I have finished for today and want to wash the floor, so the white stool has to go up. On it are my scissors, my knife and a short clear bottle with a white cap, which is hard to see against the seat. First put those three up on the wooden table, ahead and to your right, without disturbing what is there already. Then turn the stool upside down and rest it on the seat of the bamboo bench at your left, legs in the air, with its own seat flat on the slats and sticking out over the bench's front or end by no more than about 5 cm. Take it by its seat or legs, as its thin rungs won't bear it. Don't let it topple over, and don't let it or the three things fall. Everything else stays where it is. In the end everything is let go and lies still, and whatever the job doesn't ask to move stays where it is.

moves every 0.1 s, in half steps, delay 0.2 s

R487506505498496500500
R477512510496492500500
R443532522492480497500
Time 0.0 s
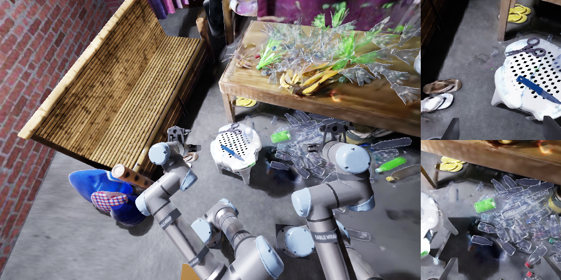C562 R574714340506586551599500490088 L429722354508588546599496490088

R412550535486470495500
R376570549481458492500
R347586560477448490500
R328596566475442489500
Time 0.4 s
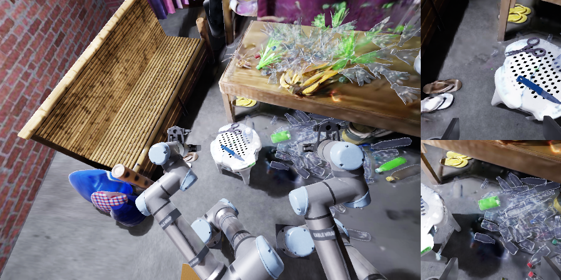C562 R568717342503587549600499496088 L429722354508588546599496490088

R318604569475440489500
R312608571475440489500
R310610568475440489500
R310614566475442489493
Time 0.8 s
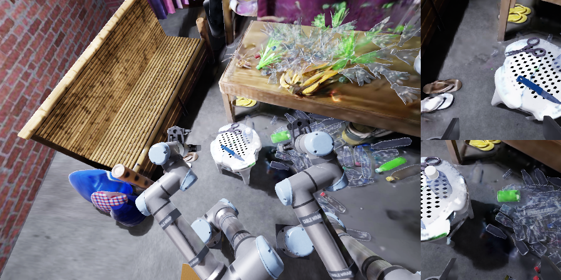C562 R549728350497592540598495519088 L429722354508588546599496490088

R310616564475444491493
R310618562477448492487
R311620560479450492487
R311622558481454492484
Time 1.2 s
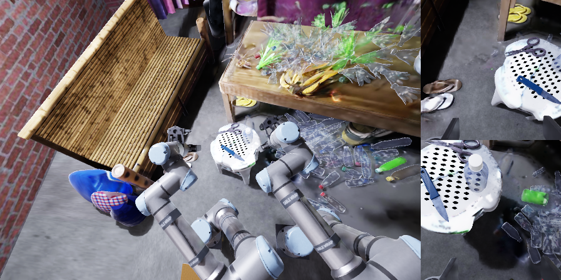C562 R526742359493596528590494543085 L429722354508588546599496490088

R313624557481454492486
R315624555483456492483
R320624551483458494485
R338612547485464494485
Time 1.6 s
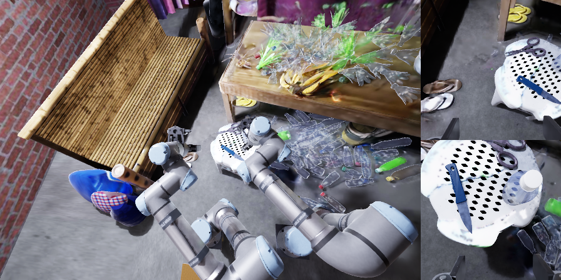C562 R504757366491598518580496560072 L429722354508588546599496490088

R355600541486468495488
R388578532488476497491
R415558523492482497494
R444538514494488497500
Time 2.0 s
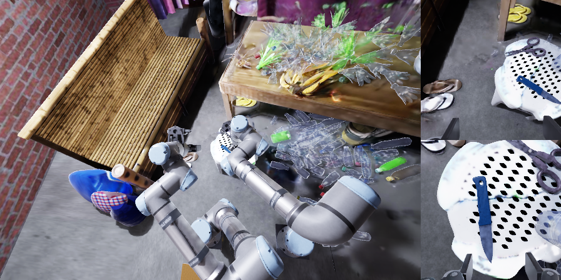C562 R484770372492599510569499572058 L429722354508588546599496490088

R467522509498492500500
R481510504
R490504503
R494502501
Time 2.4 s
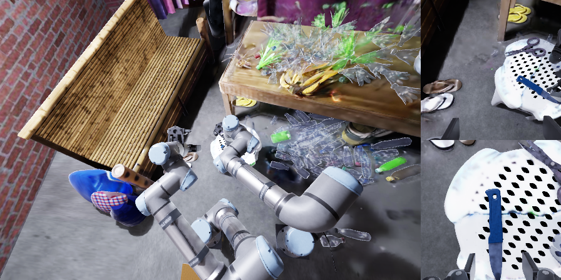C562 R476776374492599507565500576054 L429722354508588546599496490088

R496500502
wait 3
R494512503504500504500
R491524505507500509500
R485560510516498520500
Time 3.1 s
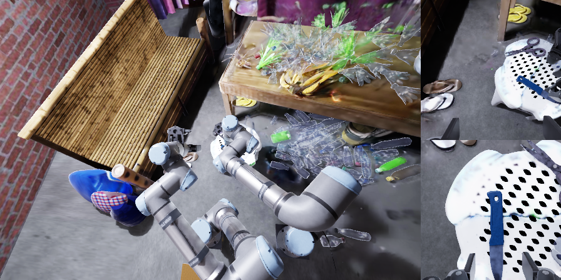C562 R476776374492599507564500577054 L429722354508588546599496490088

R478592514523498529500
R476612518528496535500
R476624518530496537500
R485612512523498529500
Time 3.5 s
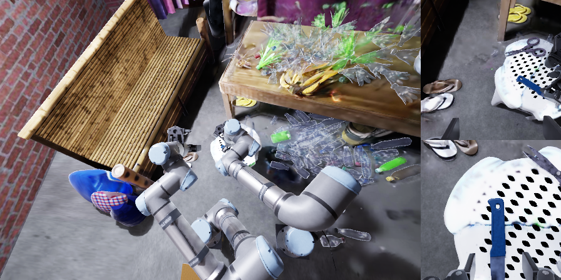C562 R473782376485598513563500577054 L429722354508588546599496490088

R491598507516498520500
R498576504509500511500
R500560500
R502542500502500502460
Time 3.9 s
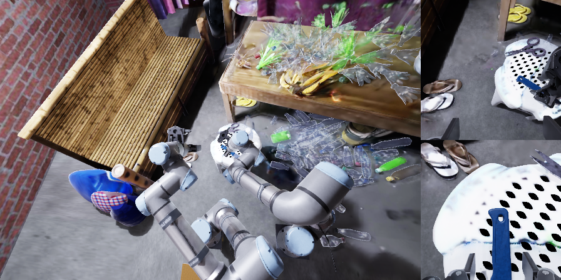C562 R471796377472593522562500578054 L429722354508588546599496490088

R502528500500500500460
R502516500500500500460
R504510498
R504506498500500500460
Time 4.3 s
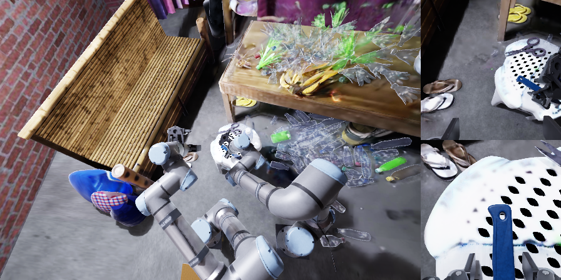C562 R470801378471593523562500578049 L429722354508588546599496490088

R504504498500500500471
R504504498498500500472
R502504498498500500472
R502504498
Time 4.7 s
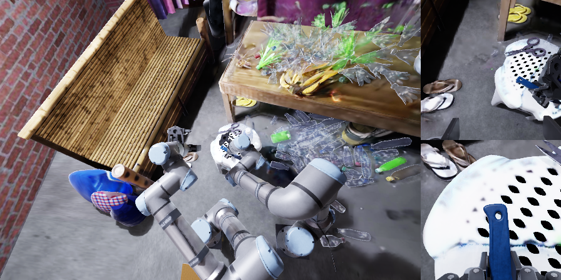C562 R470802378470592524562500578028 L429722354508588546599496490088

R502504498
R502504500
R502504500
R502504500
R502504498
R502502498
R502502498
R502502498
R502502498
R502502498
R502488498
R502474496
R503434494
R501394494
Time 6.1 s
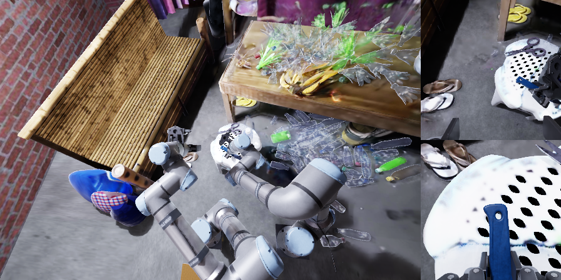C562 R471802377470593523562501578028 L429722354508588546599496490088

R499350492
R497320490
R507310489
R519308490502502500490
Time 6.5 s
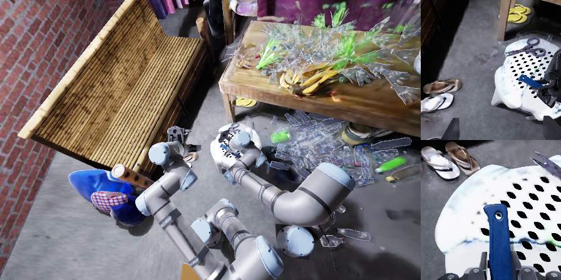C562 R471791377471593523562501578028 L429722354508588546599496490088

R551330497502504500490
R580354504502506500490
R625392517500508500490
R658424527500510500490
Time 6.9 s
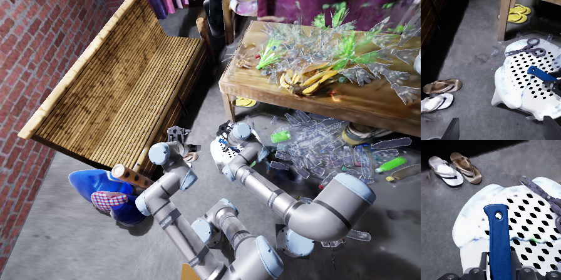C562 R473770376471593523563500578028 L429722354508588546599496490088

R687452534500512500490 L509508507502504498500
R707468540500512500490 L521516512504506498500
R717480541500514500490 L551538532513516495500
R725486542500514500490 L579558549519522494500
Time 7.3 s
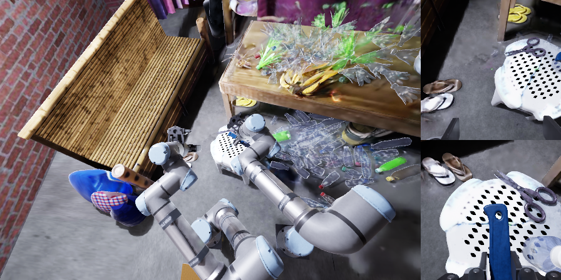C562 R493759380472593524566500575028 L430722355509588546599496489088

R727488542500514500490 L611582568525532491500
R729488542500514500490 L636600583531540489500
R729488544500514500490 L656614587535544488500
R729490544500514500490 L666624586537548488500
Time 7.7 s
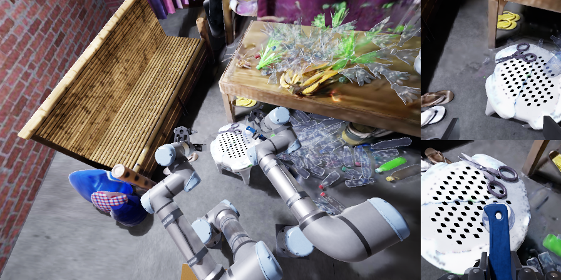C562 R517758384473593526570500572028 L438728360515585551598495481088

R729492544500514500490 L675630577537548488500
R729492544500514500490 L680634569537548488500
R729492544500514500490 L681636557535546488500
R731490544500514500490 L680636545535546488500
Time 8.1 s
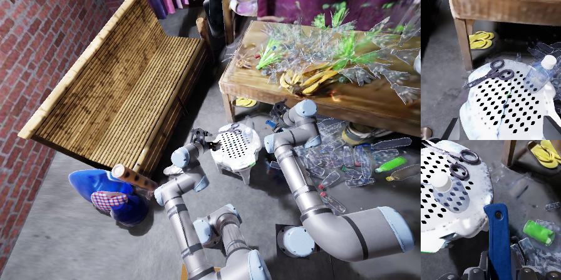C562 R544756390475593527574500567028 L456742371529575559592495462088

R731490544500514500490 L663624533531542489500
R731490544500514500490 L648610526527536489500
R731492544500514500490 L615586516521528492500
R731492542500514500490 L587564511517522494500
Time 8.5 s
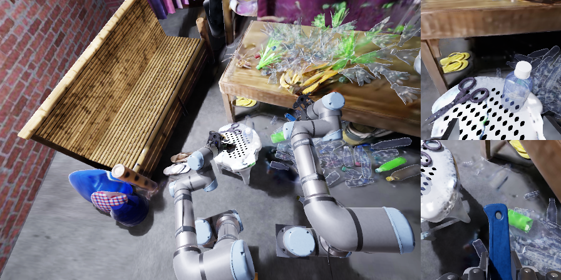C562 R572755396476593529578500563028 L477758378544564563583497444088

R729492542500514500490 L556542504511514495500
R729492544500514500490 L534524502506508497500
R716496553500514500490 L518514500
R702500564500512500490 L508506499
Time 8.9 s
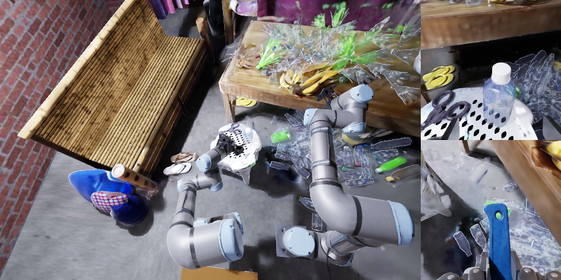C562 R599754401478593530581500558028 L489767380552558563577500436088

R670508584500510500490 L504504498
R642514603500508500490
R605524630
R577530649
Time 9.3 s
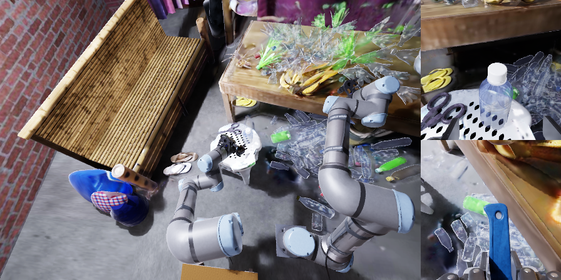C562 R623754409480593531584500554028 L490768380553557563576500435088

R555536665
R542540673
R531540666
R524538655
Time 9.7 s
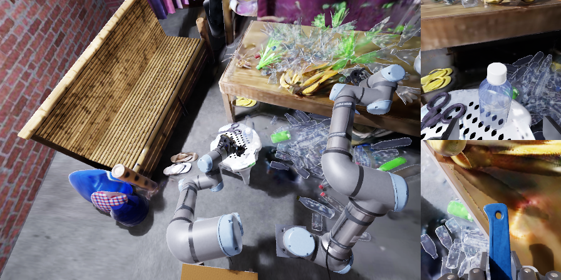C562 R634758426480593532585500553028 L490768380553557563576500435088

R517532622
R512524594
R506516559
R502510534
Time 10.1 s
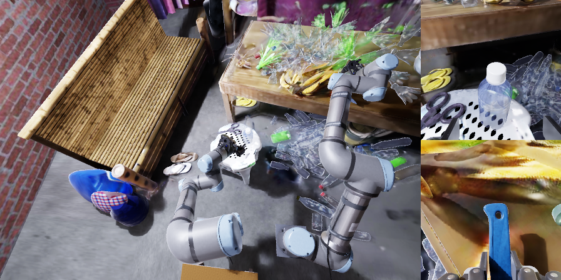C562 R638762445480593532585500553028 L490768380553557563576500435088

R500506518
R499502510
R500500504
hold
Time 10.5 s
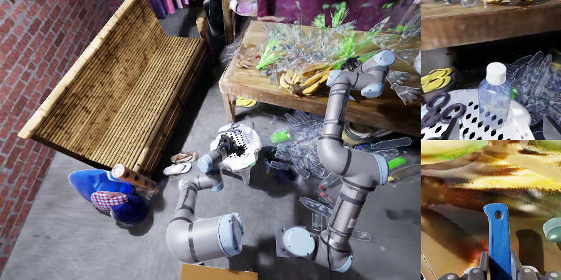C562 R639763450480593532585500553028 L490768380553557563576500435088

hold
hold
hold
R500512500 L507508509
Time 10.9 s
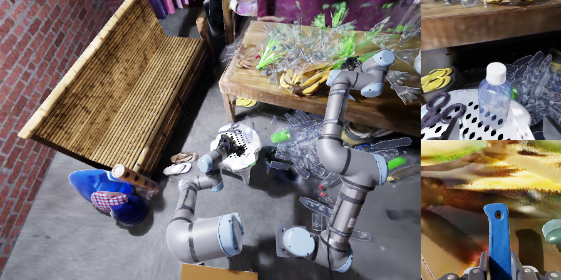C562 R639764451480593531585500553028 L490768380553557562576500435088

R500524500 L512516517
R500540500 L528536541
R500550500 L542552561
R500546498 L551562572
R500536498 L555566574
R500524498 L555562570
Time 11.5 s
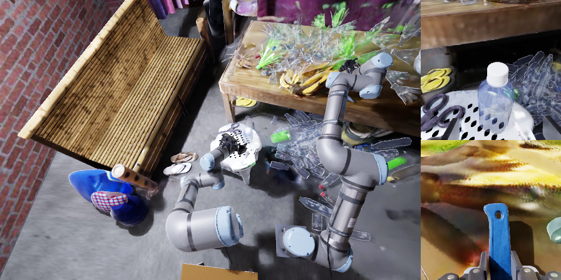C562 R639768451480593531585501553028 L493772384553557562576499435088

R500512500 L552558564
L545548553
L536538542
R500500500502500500524 L525526531500500502460
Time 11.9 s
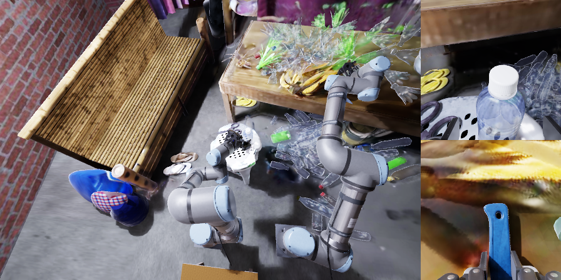C562 R639772451480593531585501553028 L499780392553557562576499435088

R500500500502500500524 L516516520500500502460
R500500498500500500524 L509510513500500502460
R500500498500500500524 L505504507
R500500498500500500523 L504502504500500500460
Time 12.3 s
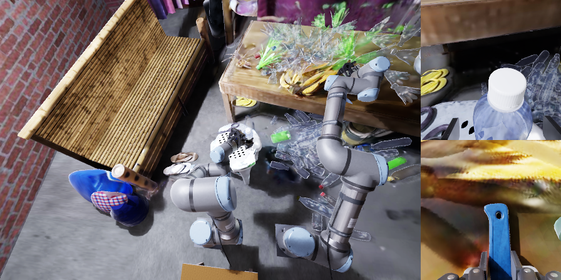C562 R639772451480593532585500553028 L503783396553558562576500435081

R500498498500500500507 L502500502500500500460
L502500502500500500460
L500500502500500500460
hold
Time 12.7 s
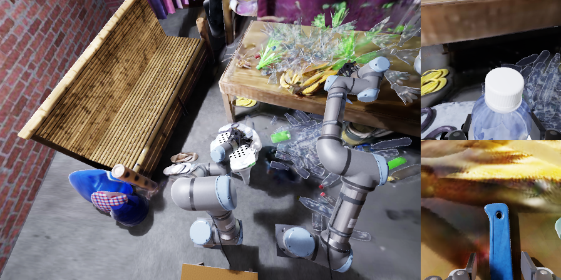C562 R638773451480593531585500553051 L503784397553558562576500435060

hold
hold
hold
hold
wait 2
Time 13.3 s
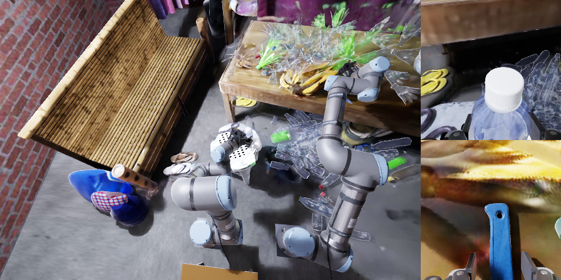C562 R638772451480593532585500553052 L503784397553558562576500435060

hold
R498484496 L500488500
R497468492 L500474500
R487438470 L500436502
R481410454500498498500 L500400504
R463412414500490498500 L493380531502494500490
R447426378498484496500 L486372559502490500490
R429444350496478496500 L475380606502484500490
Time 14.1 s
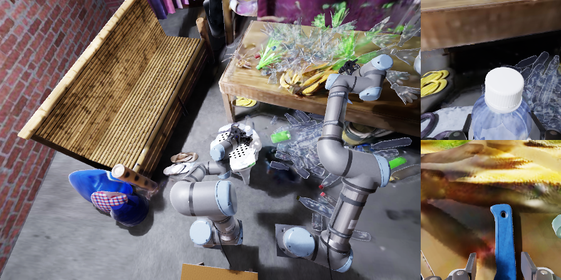C562 R637764447480593532585500553052 L503776398553558562576500435060

R417458334497474494500 L467390643502478500490
R400472339497468492500 L460400673500474500490
R385482347497464492500 L456410690500470500490
R363492373495458489500 L453416700500470500490
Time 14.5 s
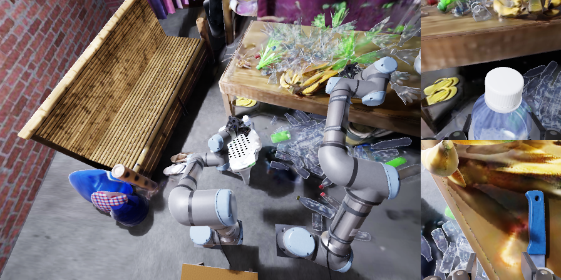C562 R630758432479593529580499559052 L501764409549558565580500440060

R346502395495454489500 L452418704500468500490
R325510421493448487500 L452418706500468500490
R311516444493442487500 L452418708500468498490
R305520457493442487505 L454420708500468498490
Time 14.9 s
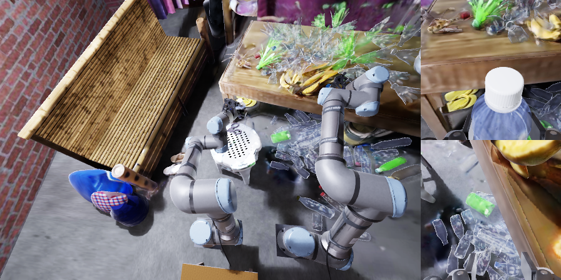C562 R614756415479595524569497572052 L495753433540558571587500451060

R304522467493440487505 L454422706500468500490
R324520473493446487506 L464434703500472500490
R343518479495452489506 L473444698500474500490
R379514485497464492500 L494468690500480500490
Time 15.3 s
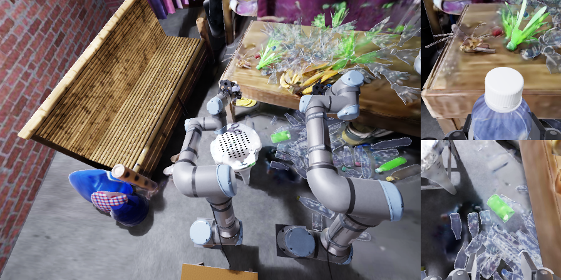C562 R592758410479596516550496587053 L489744458531558576593500463060

R409510488497474494500 L511490684500484500490
R443508492498482496500 L532516674500490500490
R466504494498490498500 L549536668502494500490
R482504498498494498500 L556544653
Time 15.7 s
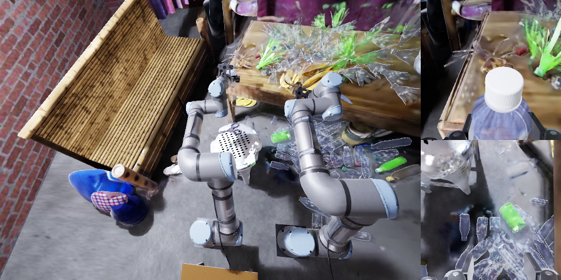C562 R576760408480597512535496594058 L487739482523558578596500471060

R490502499 L558548639
R494502499 L549542608
L540534583
L527522551
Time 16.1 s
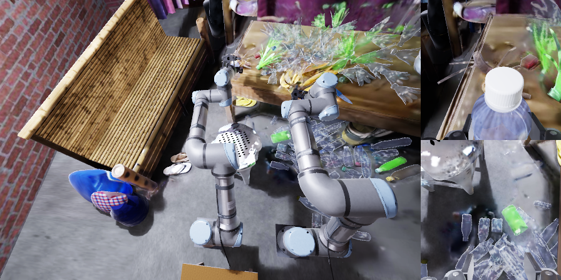C562 R573760407481598510532496595058 L493744501522557579596500473060

L517512530
L510506515
L505502507
L504502502
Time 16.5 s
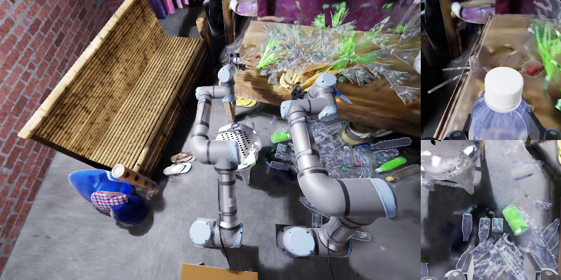C562 R572760407481598510531496595058 L496747509522557579596500473059

hold
hold
hold
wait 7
L500510500
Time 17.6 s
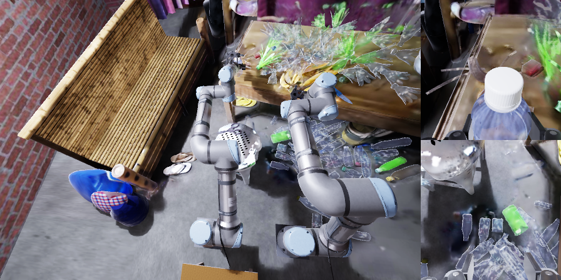C562 R572760407481598510531496595058 L497747509522557579596500473059

L500520500
L500532500
L500542500
L500540500
L500534500
L500526500498500500529
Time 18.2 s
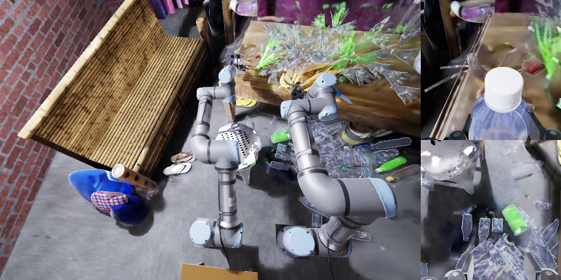C562 R572760407481598510531496595058 L497750509522557579596500473059

L500518498498500500528
L500512498498500500529
L500506498500500500528
L500504500500500500524
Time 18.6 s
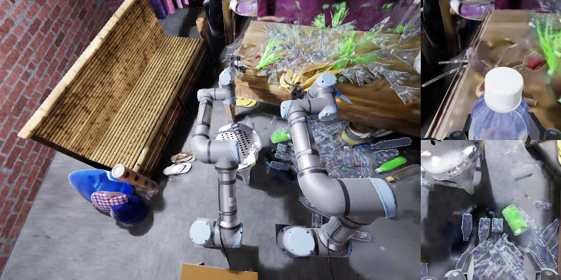C562 R572760407481598510531496595058 L497754509522557579596500473062

L500502500500500500508
hold
hold
hold
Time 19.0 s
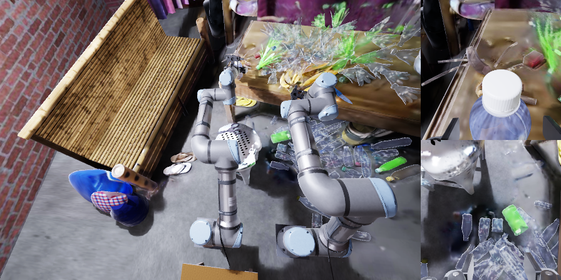C562 R572760407481598510531496595058 L497754509522558579596500473087

hold
L497492490
L494484479
L485462448
L478434421
L463424396498500500500
L451420378496502500500
L417452373484506500500
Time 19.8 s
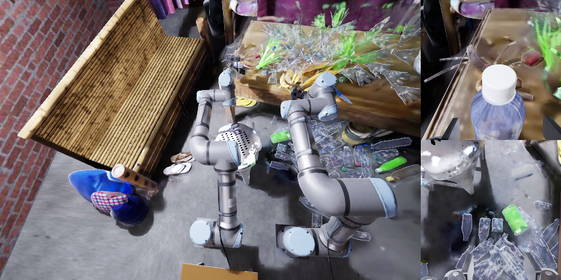C562 R572760407481598510531496595058 L496751504522558579596500473087

L387484373474510501500
L358520376462514502500
L338544378454516501500
R486502501 L328558381447518502500
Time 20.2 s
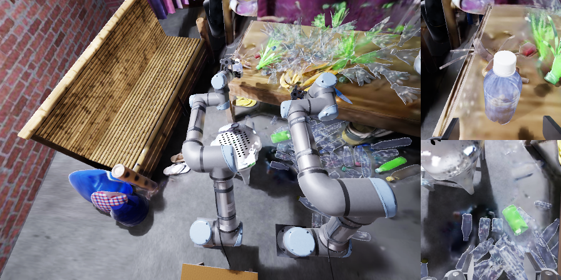C562 R572760407481598510531496595058 L487745490523563575596499471087

R472504503500496500500 L319566382445520502500
R429510507500490498500 L317570382443520502500
R392516509498484496500 L315572382443522502500
R348522512498478496500 L315572382444522500500
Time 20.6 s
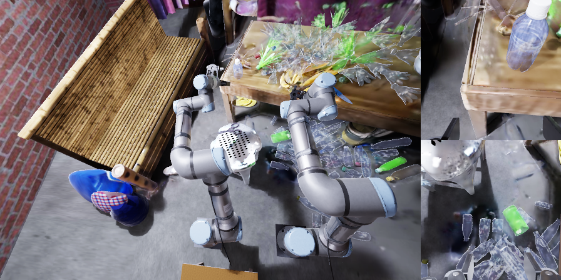C562 R571760407481598510531497595058 L466752476527577558594493465087

R315528515499474494500 L315572382444522500500
R291532516497472494500 L315568384444520500500
R279538517497470494500 L315566384443520502500
R273540518497468492500 L321572385444520500500
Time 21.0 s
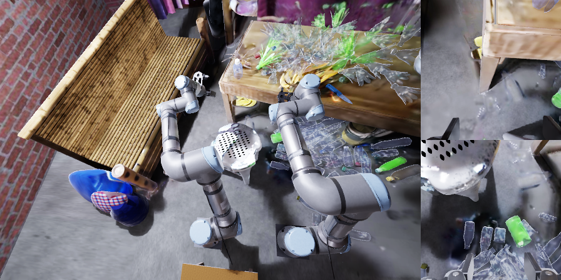C562 R555763409482598508523496597058 L444762462530589535590485460087

R269538518497468492500 L327574385444522498500
R267536520497468492500 L351576390443522488500
R267536520497468494500 L373576392444522480500
R269538518497468494500 L412580396445520466500
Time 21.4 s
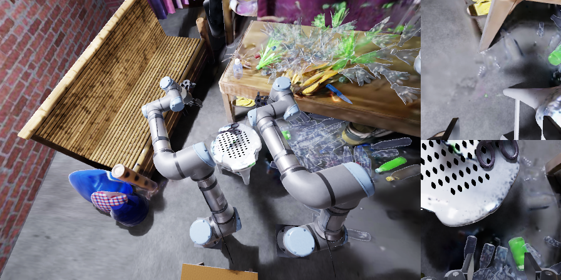C562 R528767411485599504510497599058 L423771448532594510587475457087

R273538516497468494500 L444582402444516456500
R293534514497472494500 L490584406446514442500
R316530513497474494500 L525586412445510430500
R356524509498480496500 L563588418445506416500
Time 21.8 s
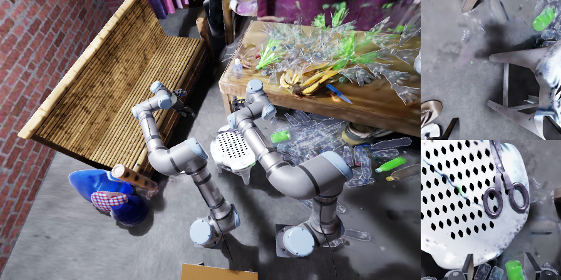C562 R500771413487599501497499600058 L411781436543589485579455458087

R391518507498484496500 L591590423446504406500
R429512505500490498500 L610590427444500400500
R457508504 L622590430445498396500
R478504502 L617582438448498402500
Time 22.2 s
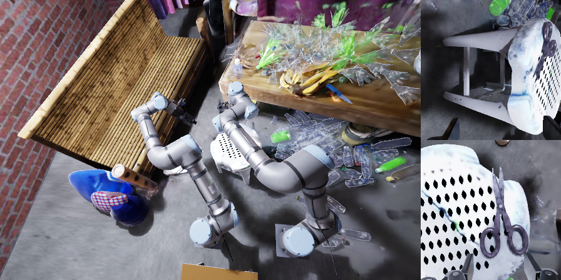C562 R482774415489599499488500599058 L417793425567565464557424470087

R490502503 L611576443451498408500
R494502501 L589560457462498426500
R496502502 L568546467470498443500
L544530481482498464500
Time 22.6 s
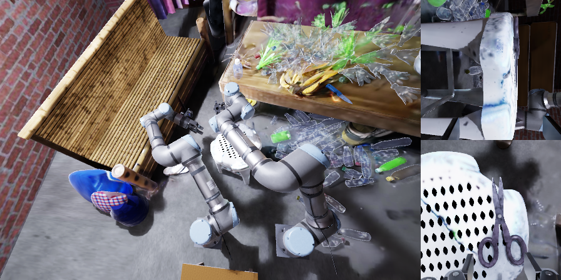C562 R478775415489599499486500599058 L431803417586523454520403490087

L525518489490498479500
L513508495495498489500
L506504499499500494500
hold
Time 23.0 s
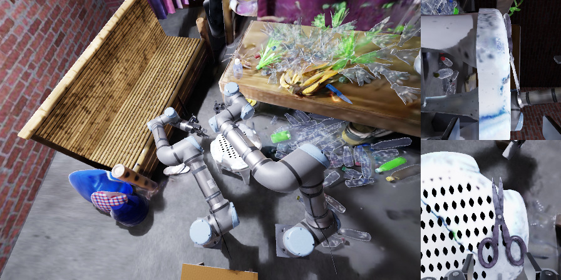C562 R478775415490599499486500599058 L437808414588502453502400500087

hold
hold
hold
hold
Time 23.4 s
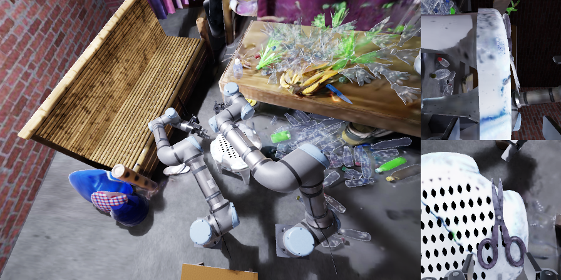C562 R478775415489599499486500599058 L438808414589500454500400500087

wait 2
R498512500497500506500
R492524501497498512500
R482560502495496526500
R474592501492492539500
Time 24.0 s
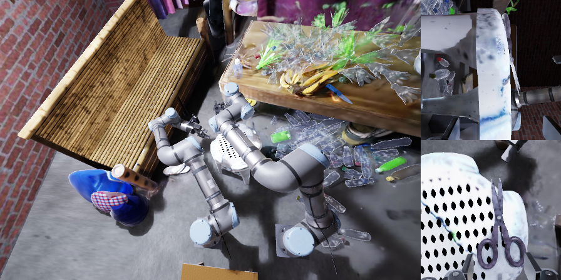C562 R477775415489599499486500599058 L438808414588500453500400500087

R468612503491492547500
R466624502491490551500
R476612501494494540500
R484598500495496528500
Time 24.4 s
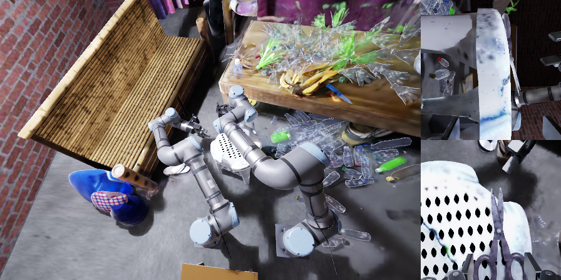C562 R474785415475597495483500599058 L438808414588500453500400500087

R494576499496498516500
R498560498499498508500
R500542498500500504460
R502530498500500502460
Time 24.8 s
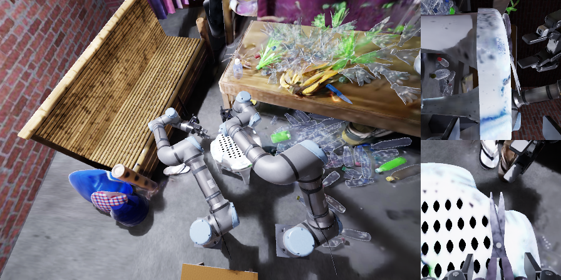C562 R472797416463592493481500598058 L438808414588500453500400500087

R502518498500500500460
R502510498
R502506498500500500460
R502504500498500500468
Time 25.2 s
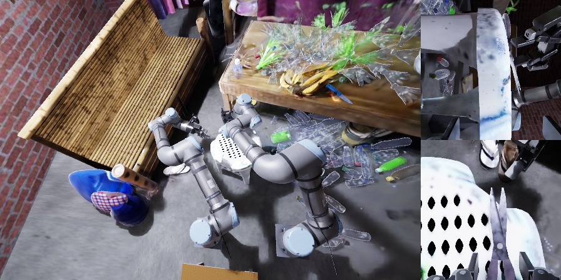C562 R471801416461592493481500598032 L438808414588500453500400500087

R502504500498500500476
R502504500498500500477
R502504500500500500476
hold
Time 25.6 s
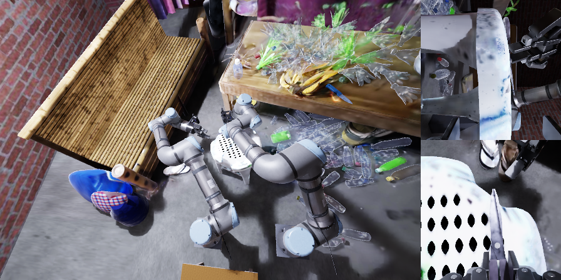C562 R472801416461592492481500598023 L438808414588500453500400500087

hold
hold
R502502498
R502502498
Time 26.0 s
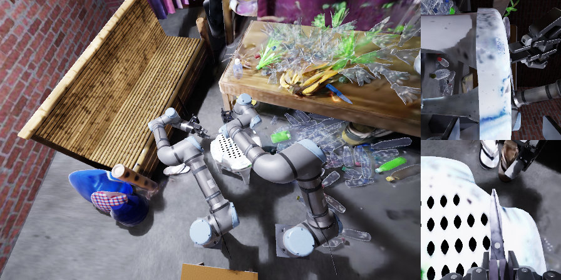C562 R471801416461592493481500598023 L438808414588500453500400500087

R502502498
R502502498
R502502498
R502502498
R502502498
R502488498
R502472498
R508434497
R512398497500504500490
R549388495500518500490
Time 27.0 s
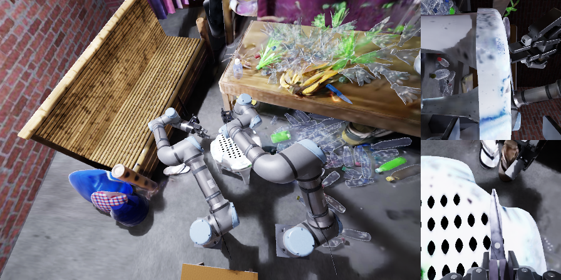C562 R472800416462592492481500598023 L438808414588500453500400500087

R587390493500532500490
R638408490500550500490
R677428484500564500490
R703444483500576500490
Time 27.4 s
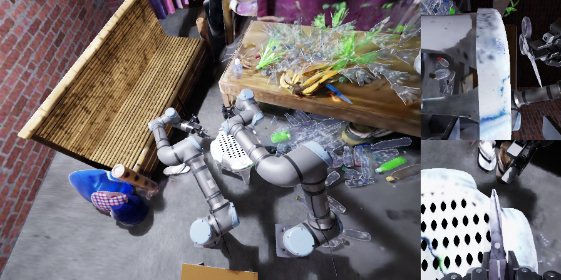C562 R476788415461592495487500599023 L438808414588500453500400500087

R717452481500582500490
R725456480500584500490
R730458478500586500490
R732460478500586500490
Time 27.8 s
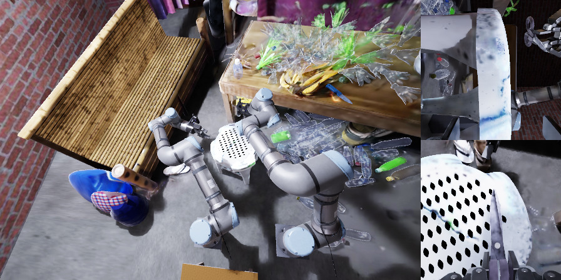C562 R499781414462592506516500599023 L438808414588500453500400500087

R732460478500586500490
R732460478500586500490
R734460476500586500490
R734460476500586500490
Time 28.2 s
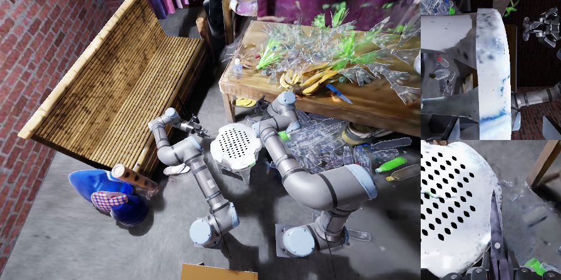C562 R527776412466592519550500587023 L438808414588500453500400500087

R734460476502586500490
R734462476502586500490
R734462476502586500490
R734462476500586500490
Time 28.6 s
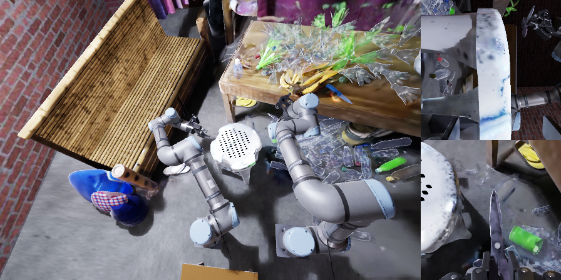C562 R554771409475592530577500564023 L438808414588500453500400500087

R734460474500586500490
R734460474500586500490
R734458474500586500490
R734458474500586500490
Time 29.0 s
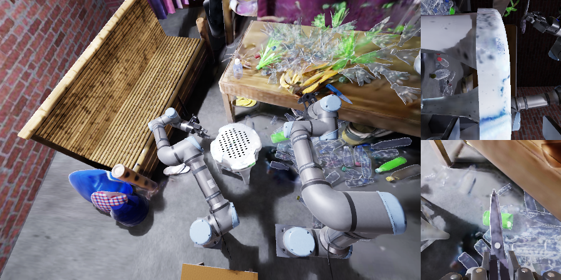C562 R582767407488592537595500532023 L438808414588500453500400500087

R734458474500586500490
R734462474500586500490
R734462474500586500490
R734462474500586500490
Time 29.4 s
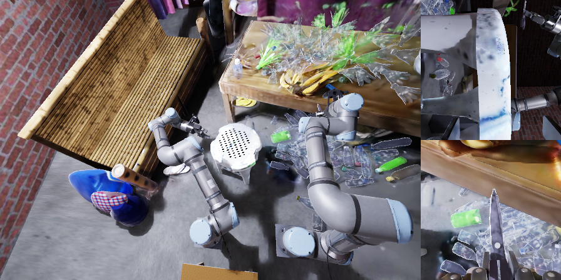C562 R610762404501592539600500497023 L438808414588500453500400500087

R734462474500586500490
R725466484500582500490
R716470495500576500490
R693484522500564500490
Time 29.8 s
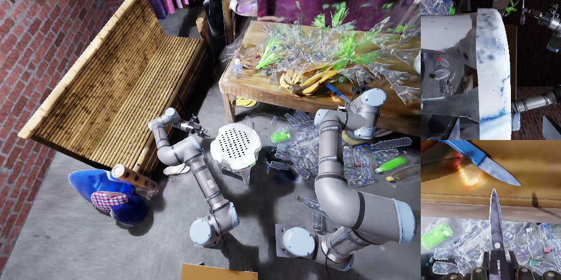C562 R638757402515592536592500462023 L438808414588500453500400500087

R672494546500552500490
R644510584500536500490
R621522613500524500490
R602534637500514500490
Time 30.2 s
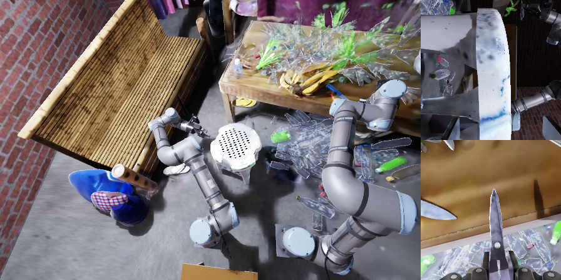C562 R662755404524592530578500438023 L438808414588500453500400500087

R589540652500508500490
R577540649
R568540640
R553532612
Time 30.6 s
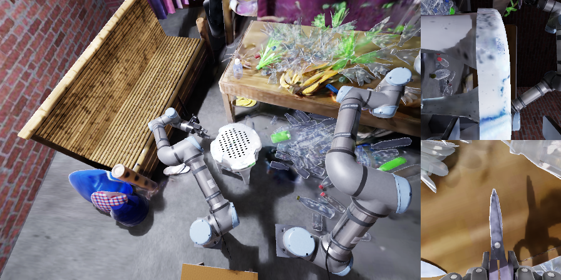C562 R675758420526592528573500432023 L438808414588500453500400500087

R539526587
R524518555
R515512532
R506508517
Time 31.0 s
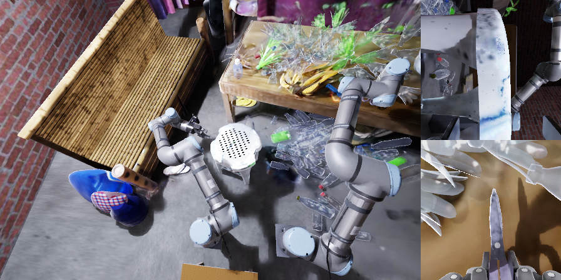C562 R682762434527592528573500431023 L438808414588500453500400500087

R503504508
R502502504
hold
hold
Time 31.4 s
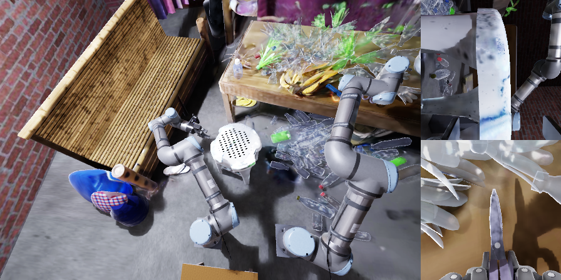C562 R684763437527592528573500431023 L438808414588500453500400500087

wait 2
R500514500
R500526500
R500542500
R500554500
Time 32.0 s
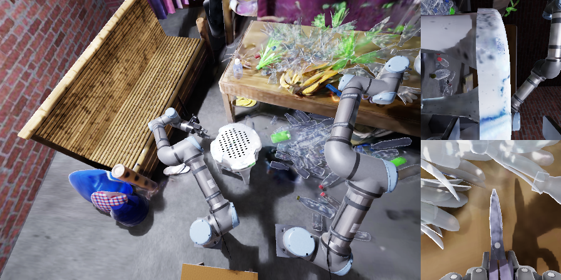C562 R684763437527592528573500431023 L438808414588500453500400500087

R498550498
R498542498
R498530498500500500529
R500518500500500500529
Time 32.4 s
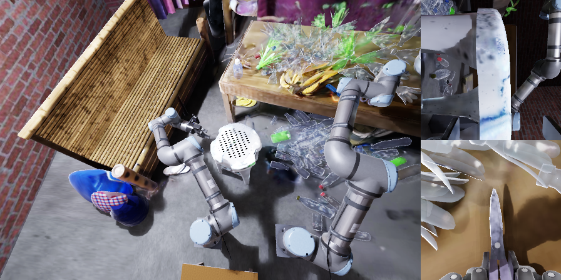C562 R684769437527592528573500431023 L438808414588500453500400500087

R500508500502500500529
R500506500500500500528
R500504500500500500526
R500502500500500500509
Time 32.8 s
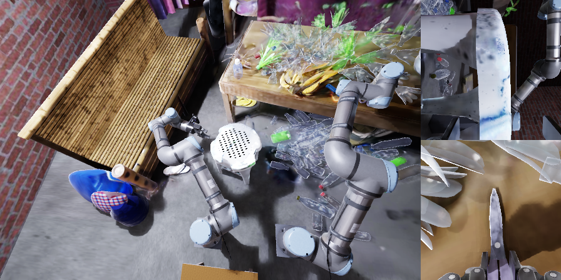C562 R684771437527592528573500431034 L438808414588500453500400500087

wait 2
R498488496 L511502493
R497474492 L521502488
R492438481 L549506473500498500500
R489400471 L573506459
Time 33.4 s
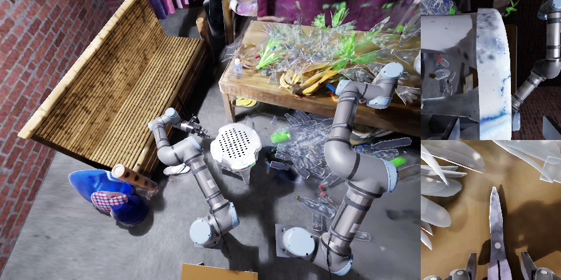C562 R684772437527592528573500431052 L438808413588500453500400500087

R484374444502500500509 L583506454
R480360419502500500509 L587504453
R478364381502500500523 L583502454
R478374351500500500523 L581500458
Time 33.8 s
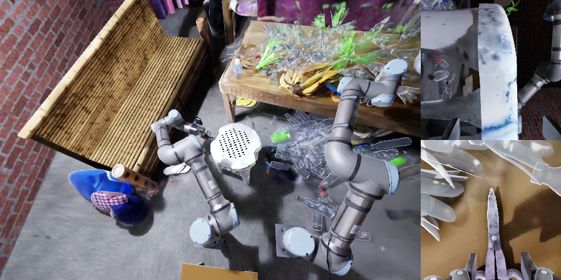C562 R682763434526592528573500431052 L445809410589500454500400500087

R476390345500500500528 L566498465
R478406349500500500524 L555498472
R483428380500500498519 L536498482
R488446406500500498513 L523498488
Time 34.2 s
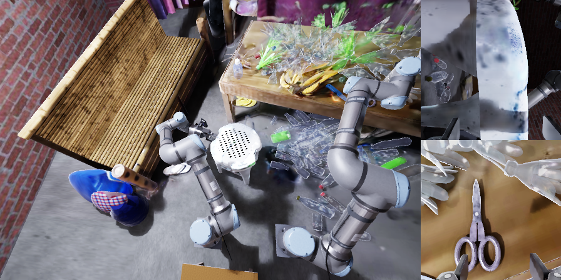C562 R680748419526592528573500431072 L455810405589500454500400500087

R492464439500500498507 L515498494500500500460
R496476461 L508496497500500500460
R498484478 L506496499500500500460
R499490486 L504496498
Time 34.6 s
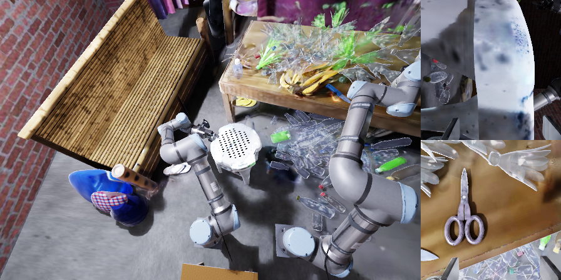C562 R678741407527592528573500431087 L458810403589500454500400500087

R501492492 L504496500500500500460
R501494494 L502498500500500500460
R500494496 L500498502500500500460
R502494496 L500498502500500500460
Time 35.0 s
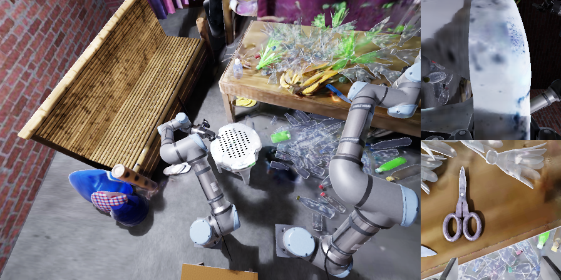C562 R677740405527592528573499431087 L458809403589499454500400500052

R502494496 L500498502500500500460
R502494496
R502494496
R500494498
R500494498
R500496498
hold
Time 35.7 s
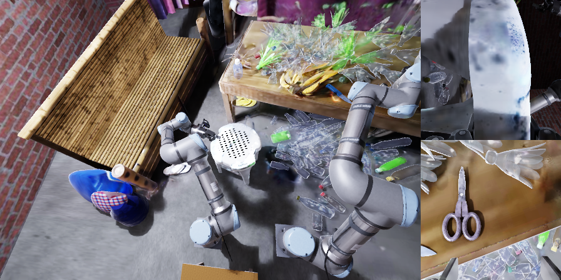C562 R678740405527592528573499431087 L458809403589500454500400500052

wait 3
L500486500
L500472500
L498436500
L498400500502500502490
L496360502505500511490
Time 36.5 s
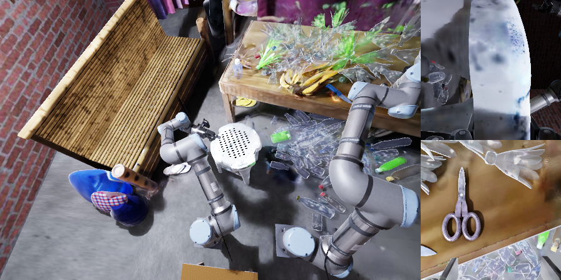C562 R678739405527592528573499431087 L458808403589499454499400501052

L492332503510500517490
L485314504515500530490
L479304506520500538490
L471312509525498551490
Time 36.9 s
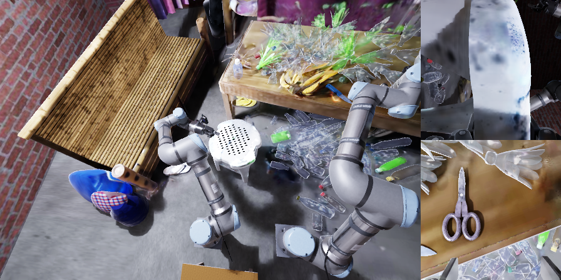C562 R678739405527592528573499431087 L458793403589503454503400499052

L463322510530498561490
L454334513535496570490
L448342515538496574490
L444350516540494579490
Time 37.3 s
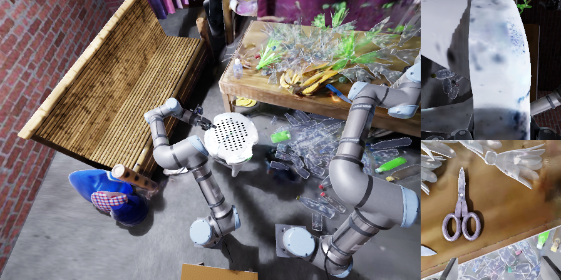C562 R678739405527592528573499431087 L455771404586524455522403490052

L440356518542494581490
L434368519542494581490
L427376520542494581490
L415392521540494583490
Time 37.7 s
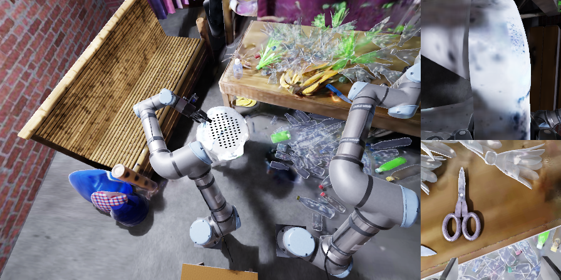C562 R678739405527592528573499431087 L448751406571560464554420474052

L407402522540494583490
L395418525540494583490
L387432526540494583490
L376444527540494583490
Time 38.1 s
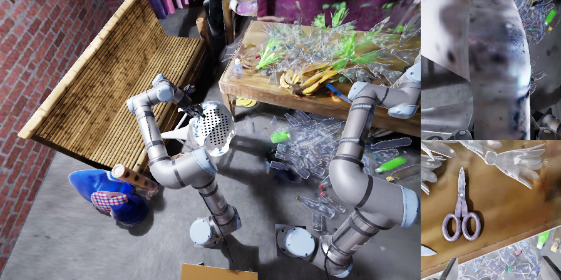C562 R678739405527592528573499431087 L438740408547585477578448465052

L372454527540494583490
L367460526538494582490
L364462528538494582490
L363472526537496584490
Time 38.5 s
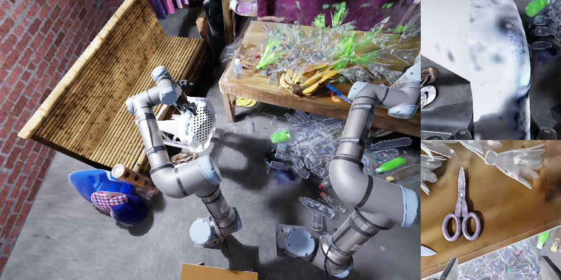C562 R678739405527592528573499431087 L425734411519598490589478461052

L363482526537496584490
L361502523537496584490
L359518521537496584490
L357542519537496584490
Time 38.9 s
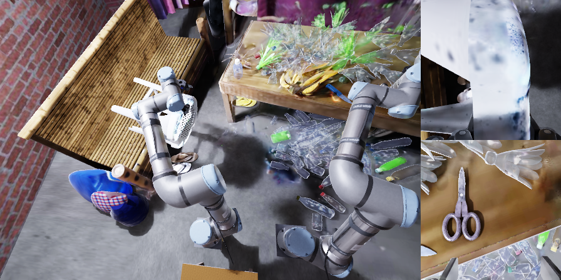C562 R678739405527592528573499431087 L406732415481598506590520462052

L355558517537498584490
L356574513537498584490
L354584511535498584490
L356592509535498584490
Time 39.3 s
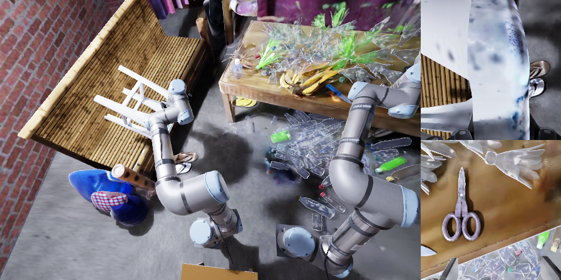C562 R678739405527592528573499431087 L391738417452586518579551467052

L356598507534496582490
L361602505532496578490
L363606506530496574490
L368610508529496567490
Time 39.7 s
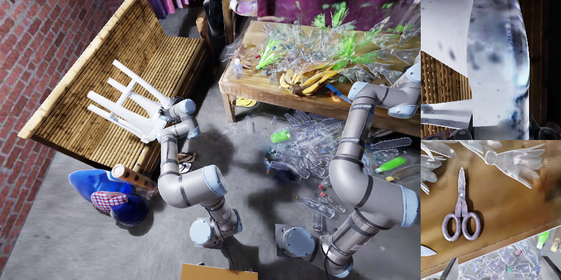C562 R678739404527592528573499431087 L374749420427562529557579476052

L372616511526496563490
L378620513522496555490
L385622518519498546490
L393620521518498538490
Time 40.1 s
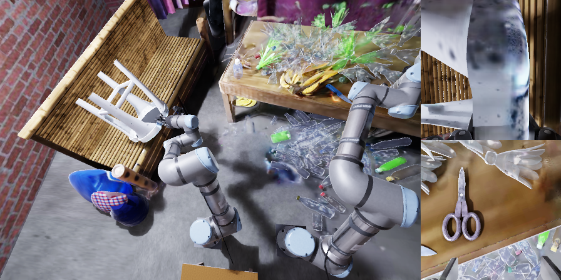C562 R678739405527592528573499431087 L357764423412533534531594487052

L399620526515498534490
L401620528515498532490
L402620530513498530490
L407614528513500530490
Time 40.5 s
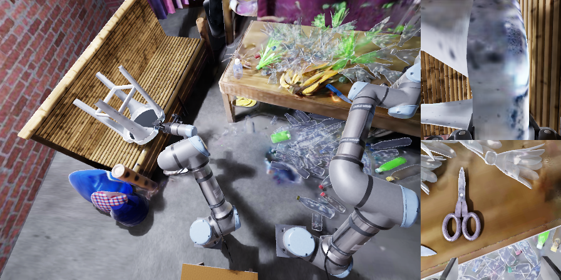C562 R678739405527592528573499431087 L346778426408519535517598492052

L413608527511500527490
L429586521510500521490
L444566514508500517490
L463540508507500511490
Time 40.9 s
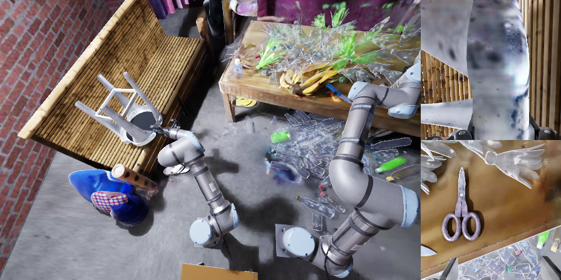C562 R678739405527592528573499431087 L335792430407506536506600497052

L477522504505500509490
L488508501504500504490
L492500499
L496496498
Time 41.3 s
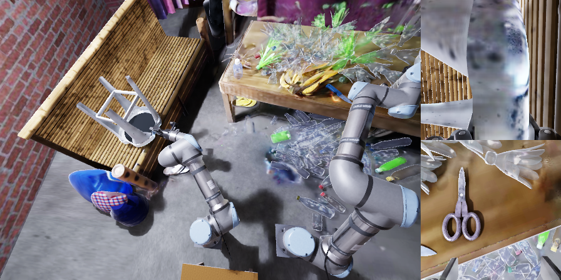C562 R678739405527592528573499431087 L329799431407501536501600499052

L496494498
L498494498
L498494498
L498494498
L498494498
L498494498
L498496500
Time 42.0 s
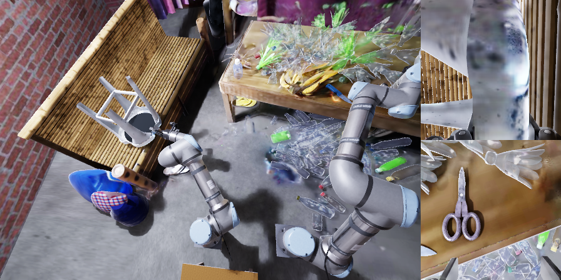C562 R678739405527592528573499431087 L329799431407500536500600499052

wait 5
L502510498
L504520498
L506538497
L511554495
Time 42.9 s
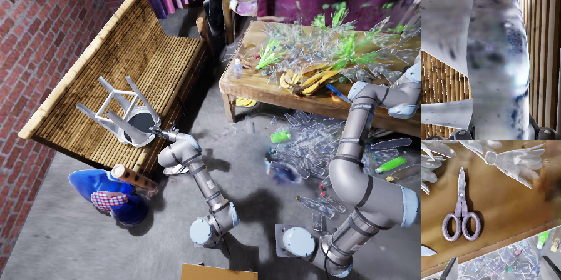C562 R678739405527592528573499431087 L329799431407500536500600500052

L511556495
L508554497
L506544499
L504534498
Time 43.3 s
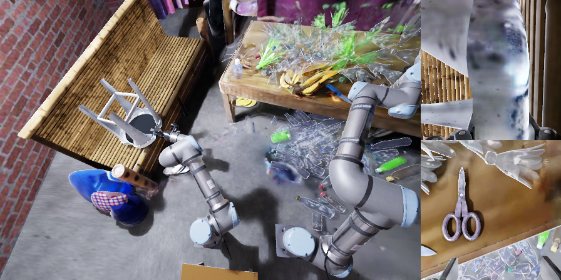C562 R678739405527592528573499431087 L329805431407500536500600500052

L504524500502500500536
L504518500502500500536
L502510500502500500536
L502506500500500500536
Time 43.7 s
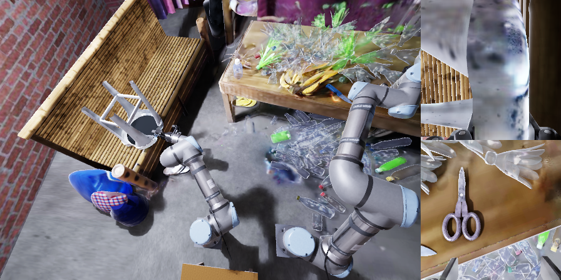C562 R678739405527592528573499431087 L330809431407500536500600500052

L502506500500500500530
L502506500498500500515
L502508500
L502506500
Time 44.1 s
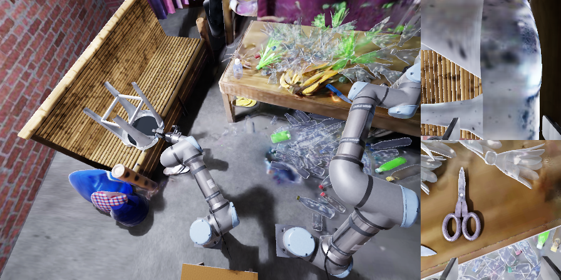C562 R678739405527592528573499431087 L330809431407499536499600501087

L502506500
L502506500
L502506500
L502506500
L502506500
L502506500
L502504498
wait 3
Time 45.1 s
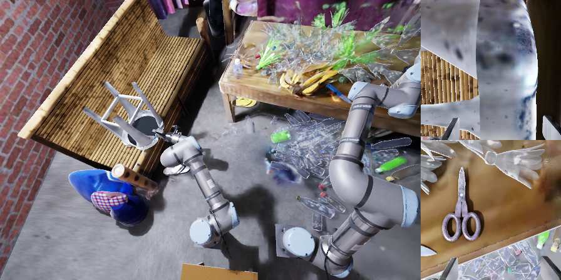C562 R678739405527592528573499431087 L330810431407499536499600500087

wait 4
L510498497
L523498492
L548496483
L571494475
L565468477
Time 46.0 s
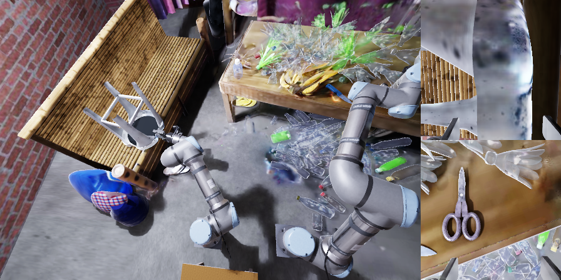C562 R678739405527592528573499431087 L331810430407500536499600500087

L554444480
L531430489
L513424495
L496442502
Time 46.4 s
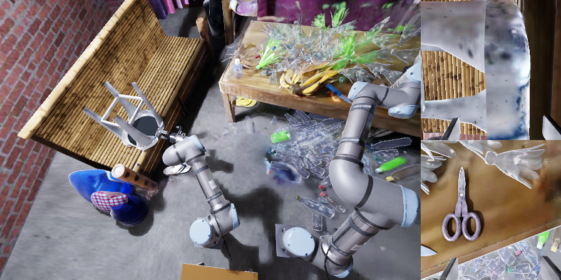C562 R678739405527592528573499431087 L339806427407499536499600500087

L483460506
L477476510
L471488511
L468492513
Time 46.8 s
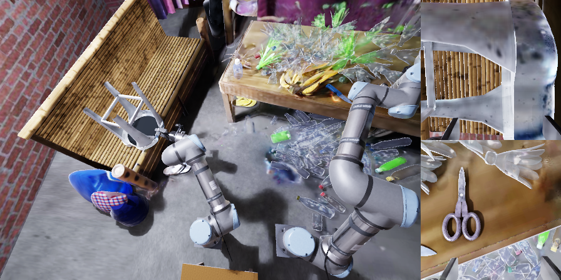C562 R678739405527592528573499431087 L339800427407500536499600500087

L466494515
L466496515
L466500513
L466502513
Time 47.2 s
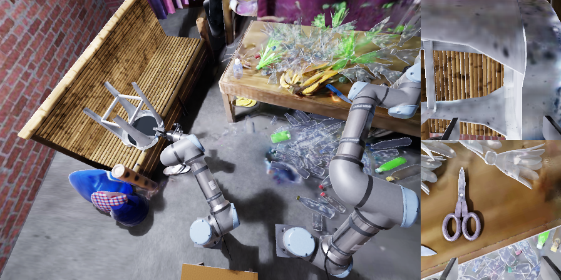C562 R678739405527592528573499431087 L336799428407499536499600500087

L466502513
L466502513
L466502513
L465502512
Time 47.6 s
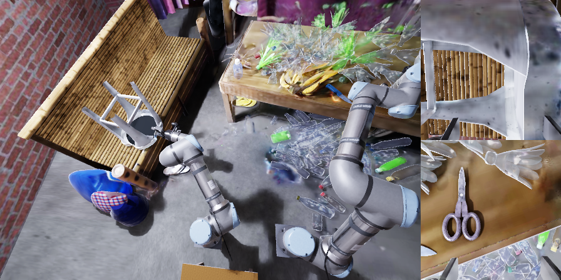C562 R678739405527592528573499431087 L332799430407499536499600500087

L465502512
L465502512
L465502512
L466502513
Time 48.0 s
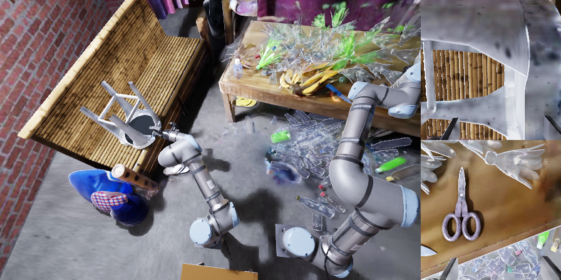C562 R678739405527592528573499431087 L328799431407499536499600500087

L466502513
L466502513
L466502513
L466502513
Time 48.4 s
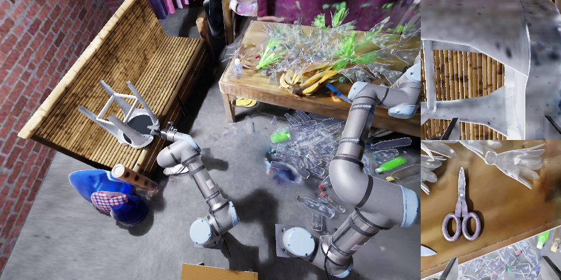C562 R678739405527592528573499431087 L324799433407499536499600500087

L468502513
L475502509
L483502506
L490502503
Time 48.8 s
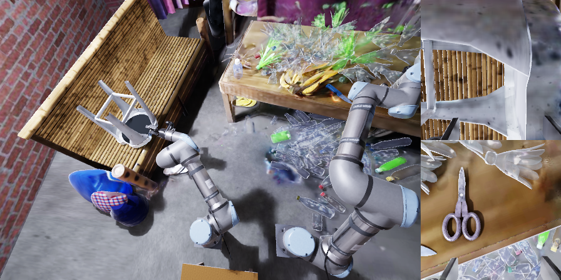C562 R678739405527592528573499431087 L321799434407499536499600500087

L494502501
L496502502
hold
hold
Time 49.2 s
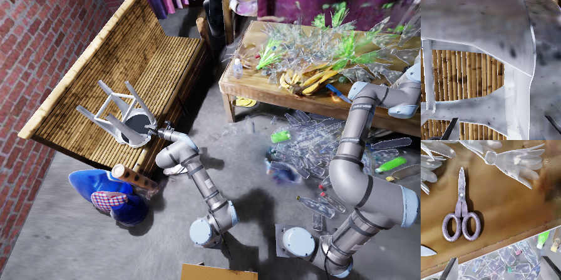C562 R678739405527592528573499431087 L319799435407499536499600500087

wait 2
L513500495
L525496491
L559490476
L592480465
L621456455
L640438446
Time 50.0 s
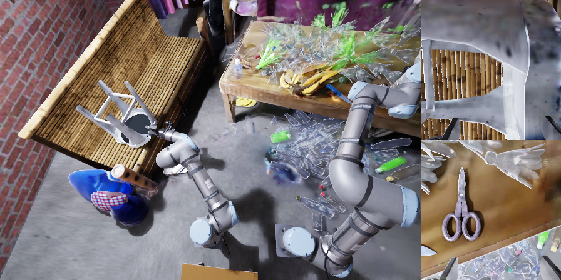C562 R678739405527592528573499431087 L322799434407500536500600500087

L647422443
L649412443
L624422453
L599434462
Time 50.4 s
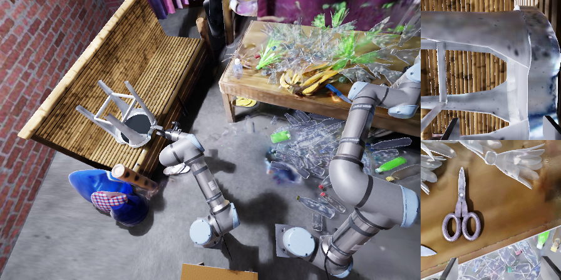C562 R678739405527592528573499431087 L337793428407500536500600500087

L565454473
L540470484
L523482490
L513488495
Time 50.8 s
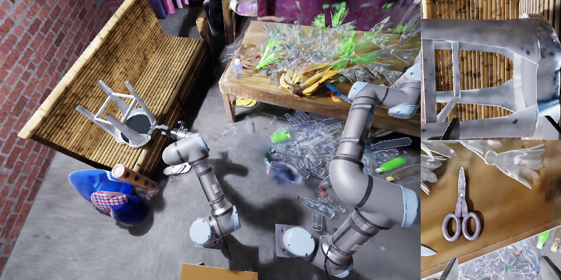C562 R678739405527592528573499431087 L350786423407500536500600500087

L508492497
L506494499
L504494498
L504494498
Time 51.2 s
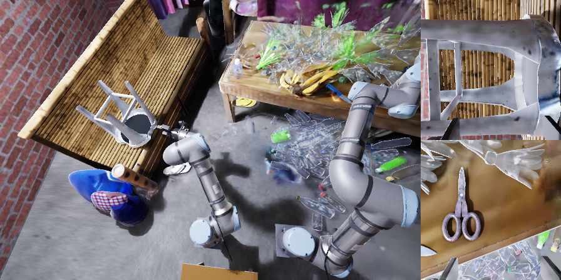C562 R678739405527592528573499431087 L351785423407500536500600500087

L502496498
L502496498
hold
hold
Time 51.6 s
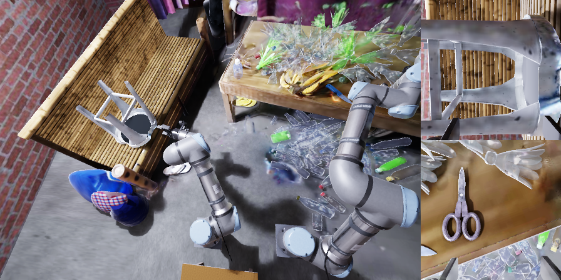C562 R678739405527592528573499431087 L352784422407500536499600500087

hold
hold
hold
hold
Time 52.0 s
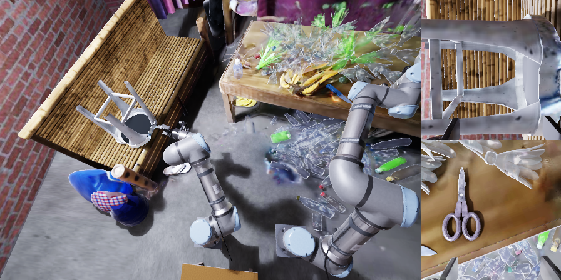C562 R678739405527592528573499431087 L352784422407499536499600500087

hold
hold
hold
hold
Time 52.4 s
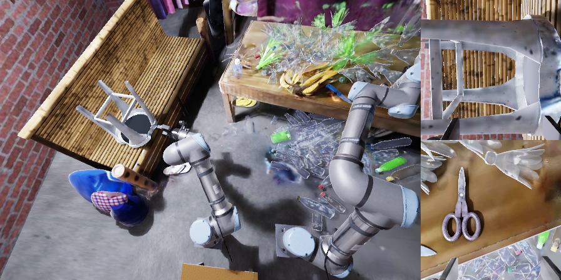C562 R678739405527592528573499431087 L352784422407499536499600500087

done
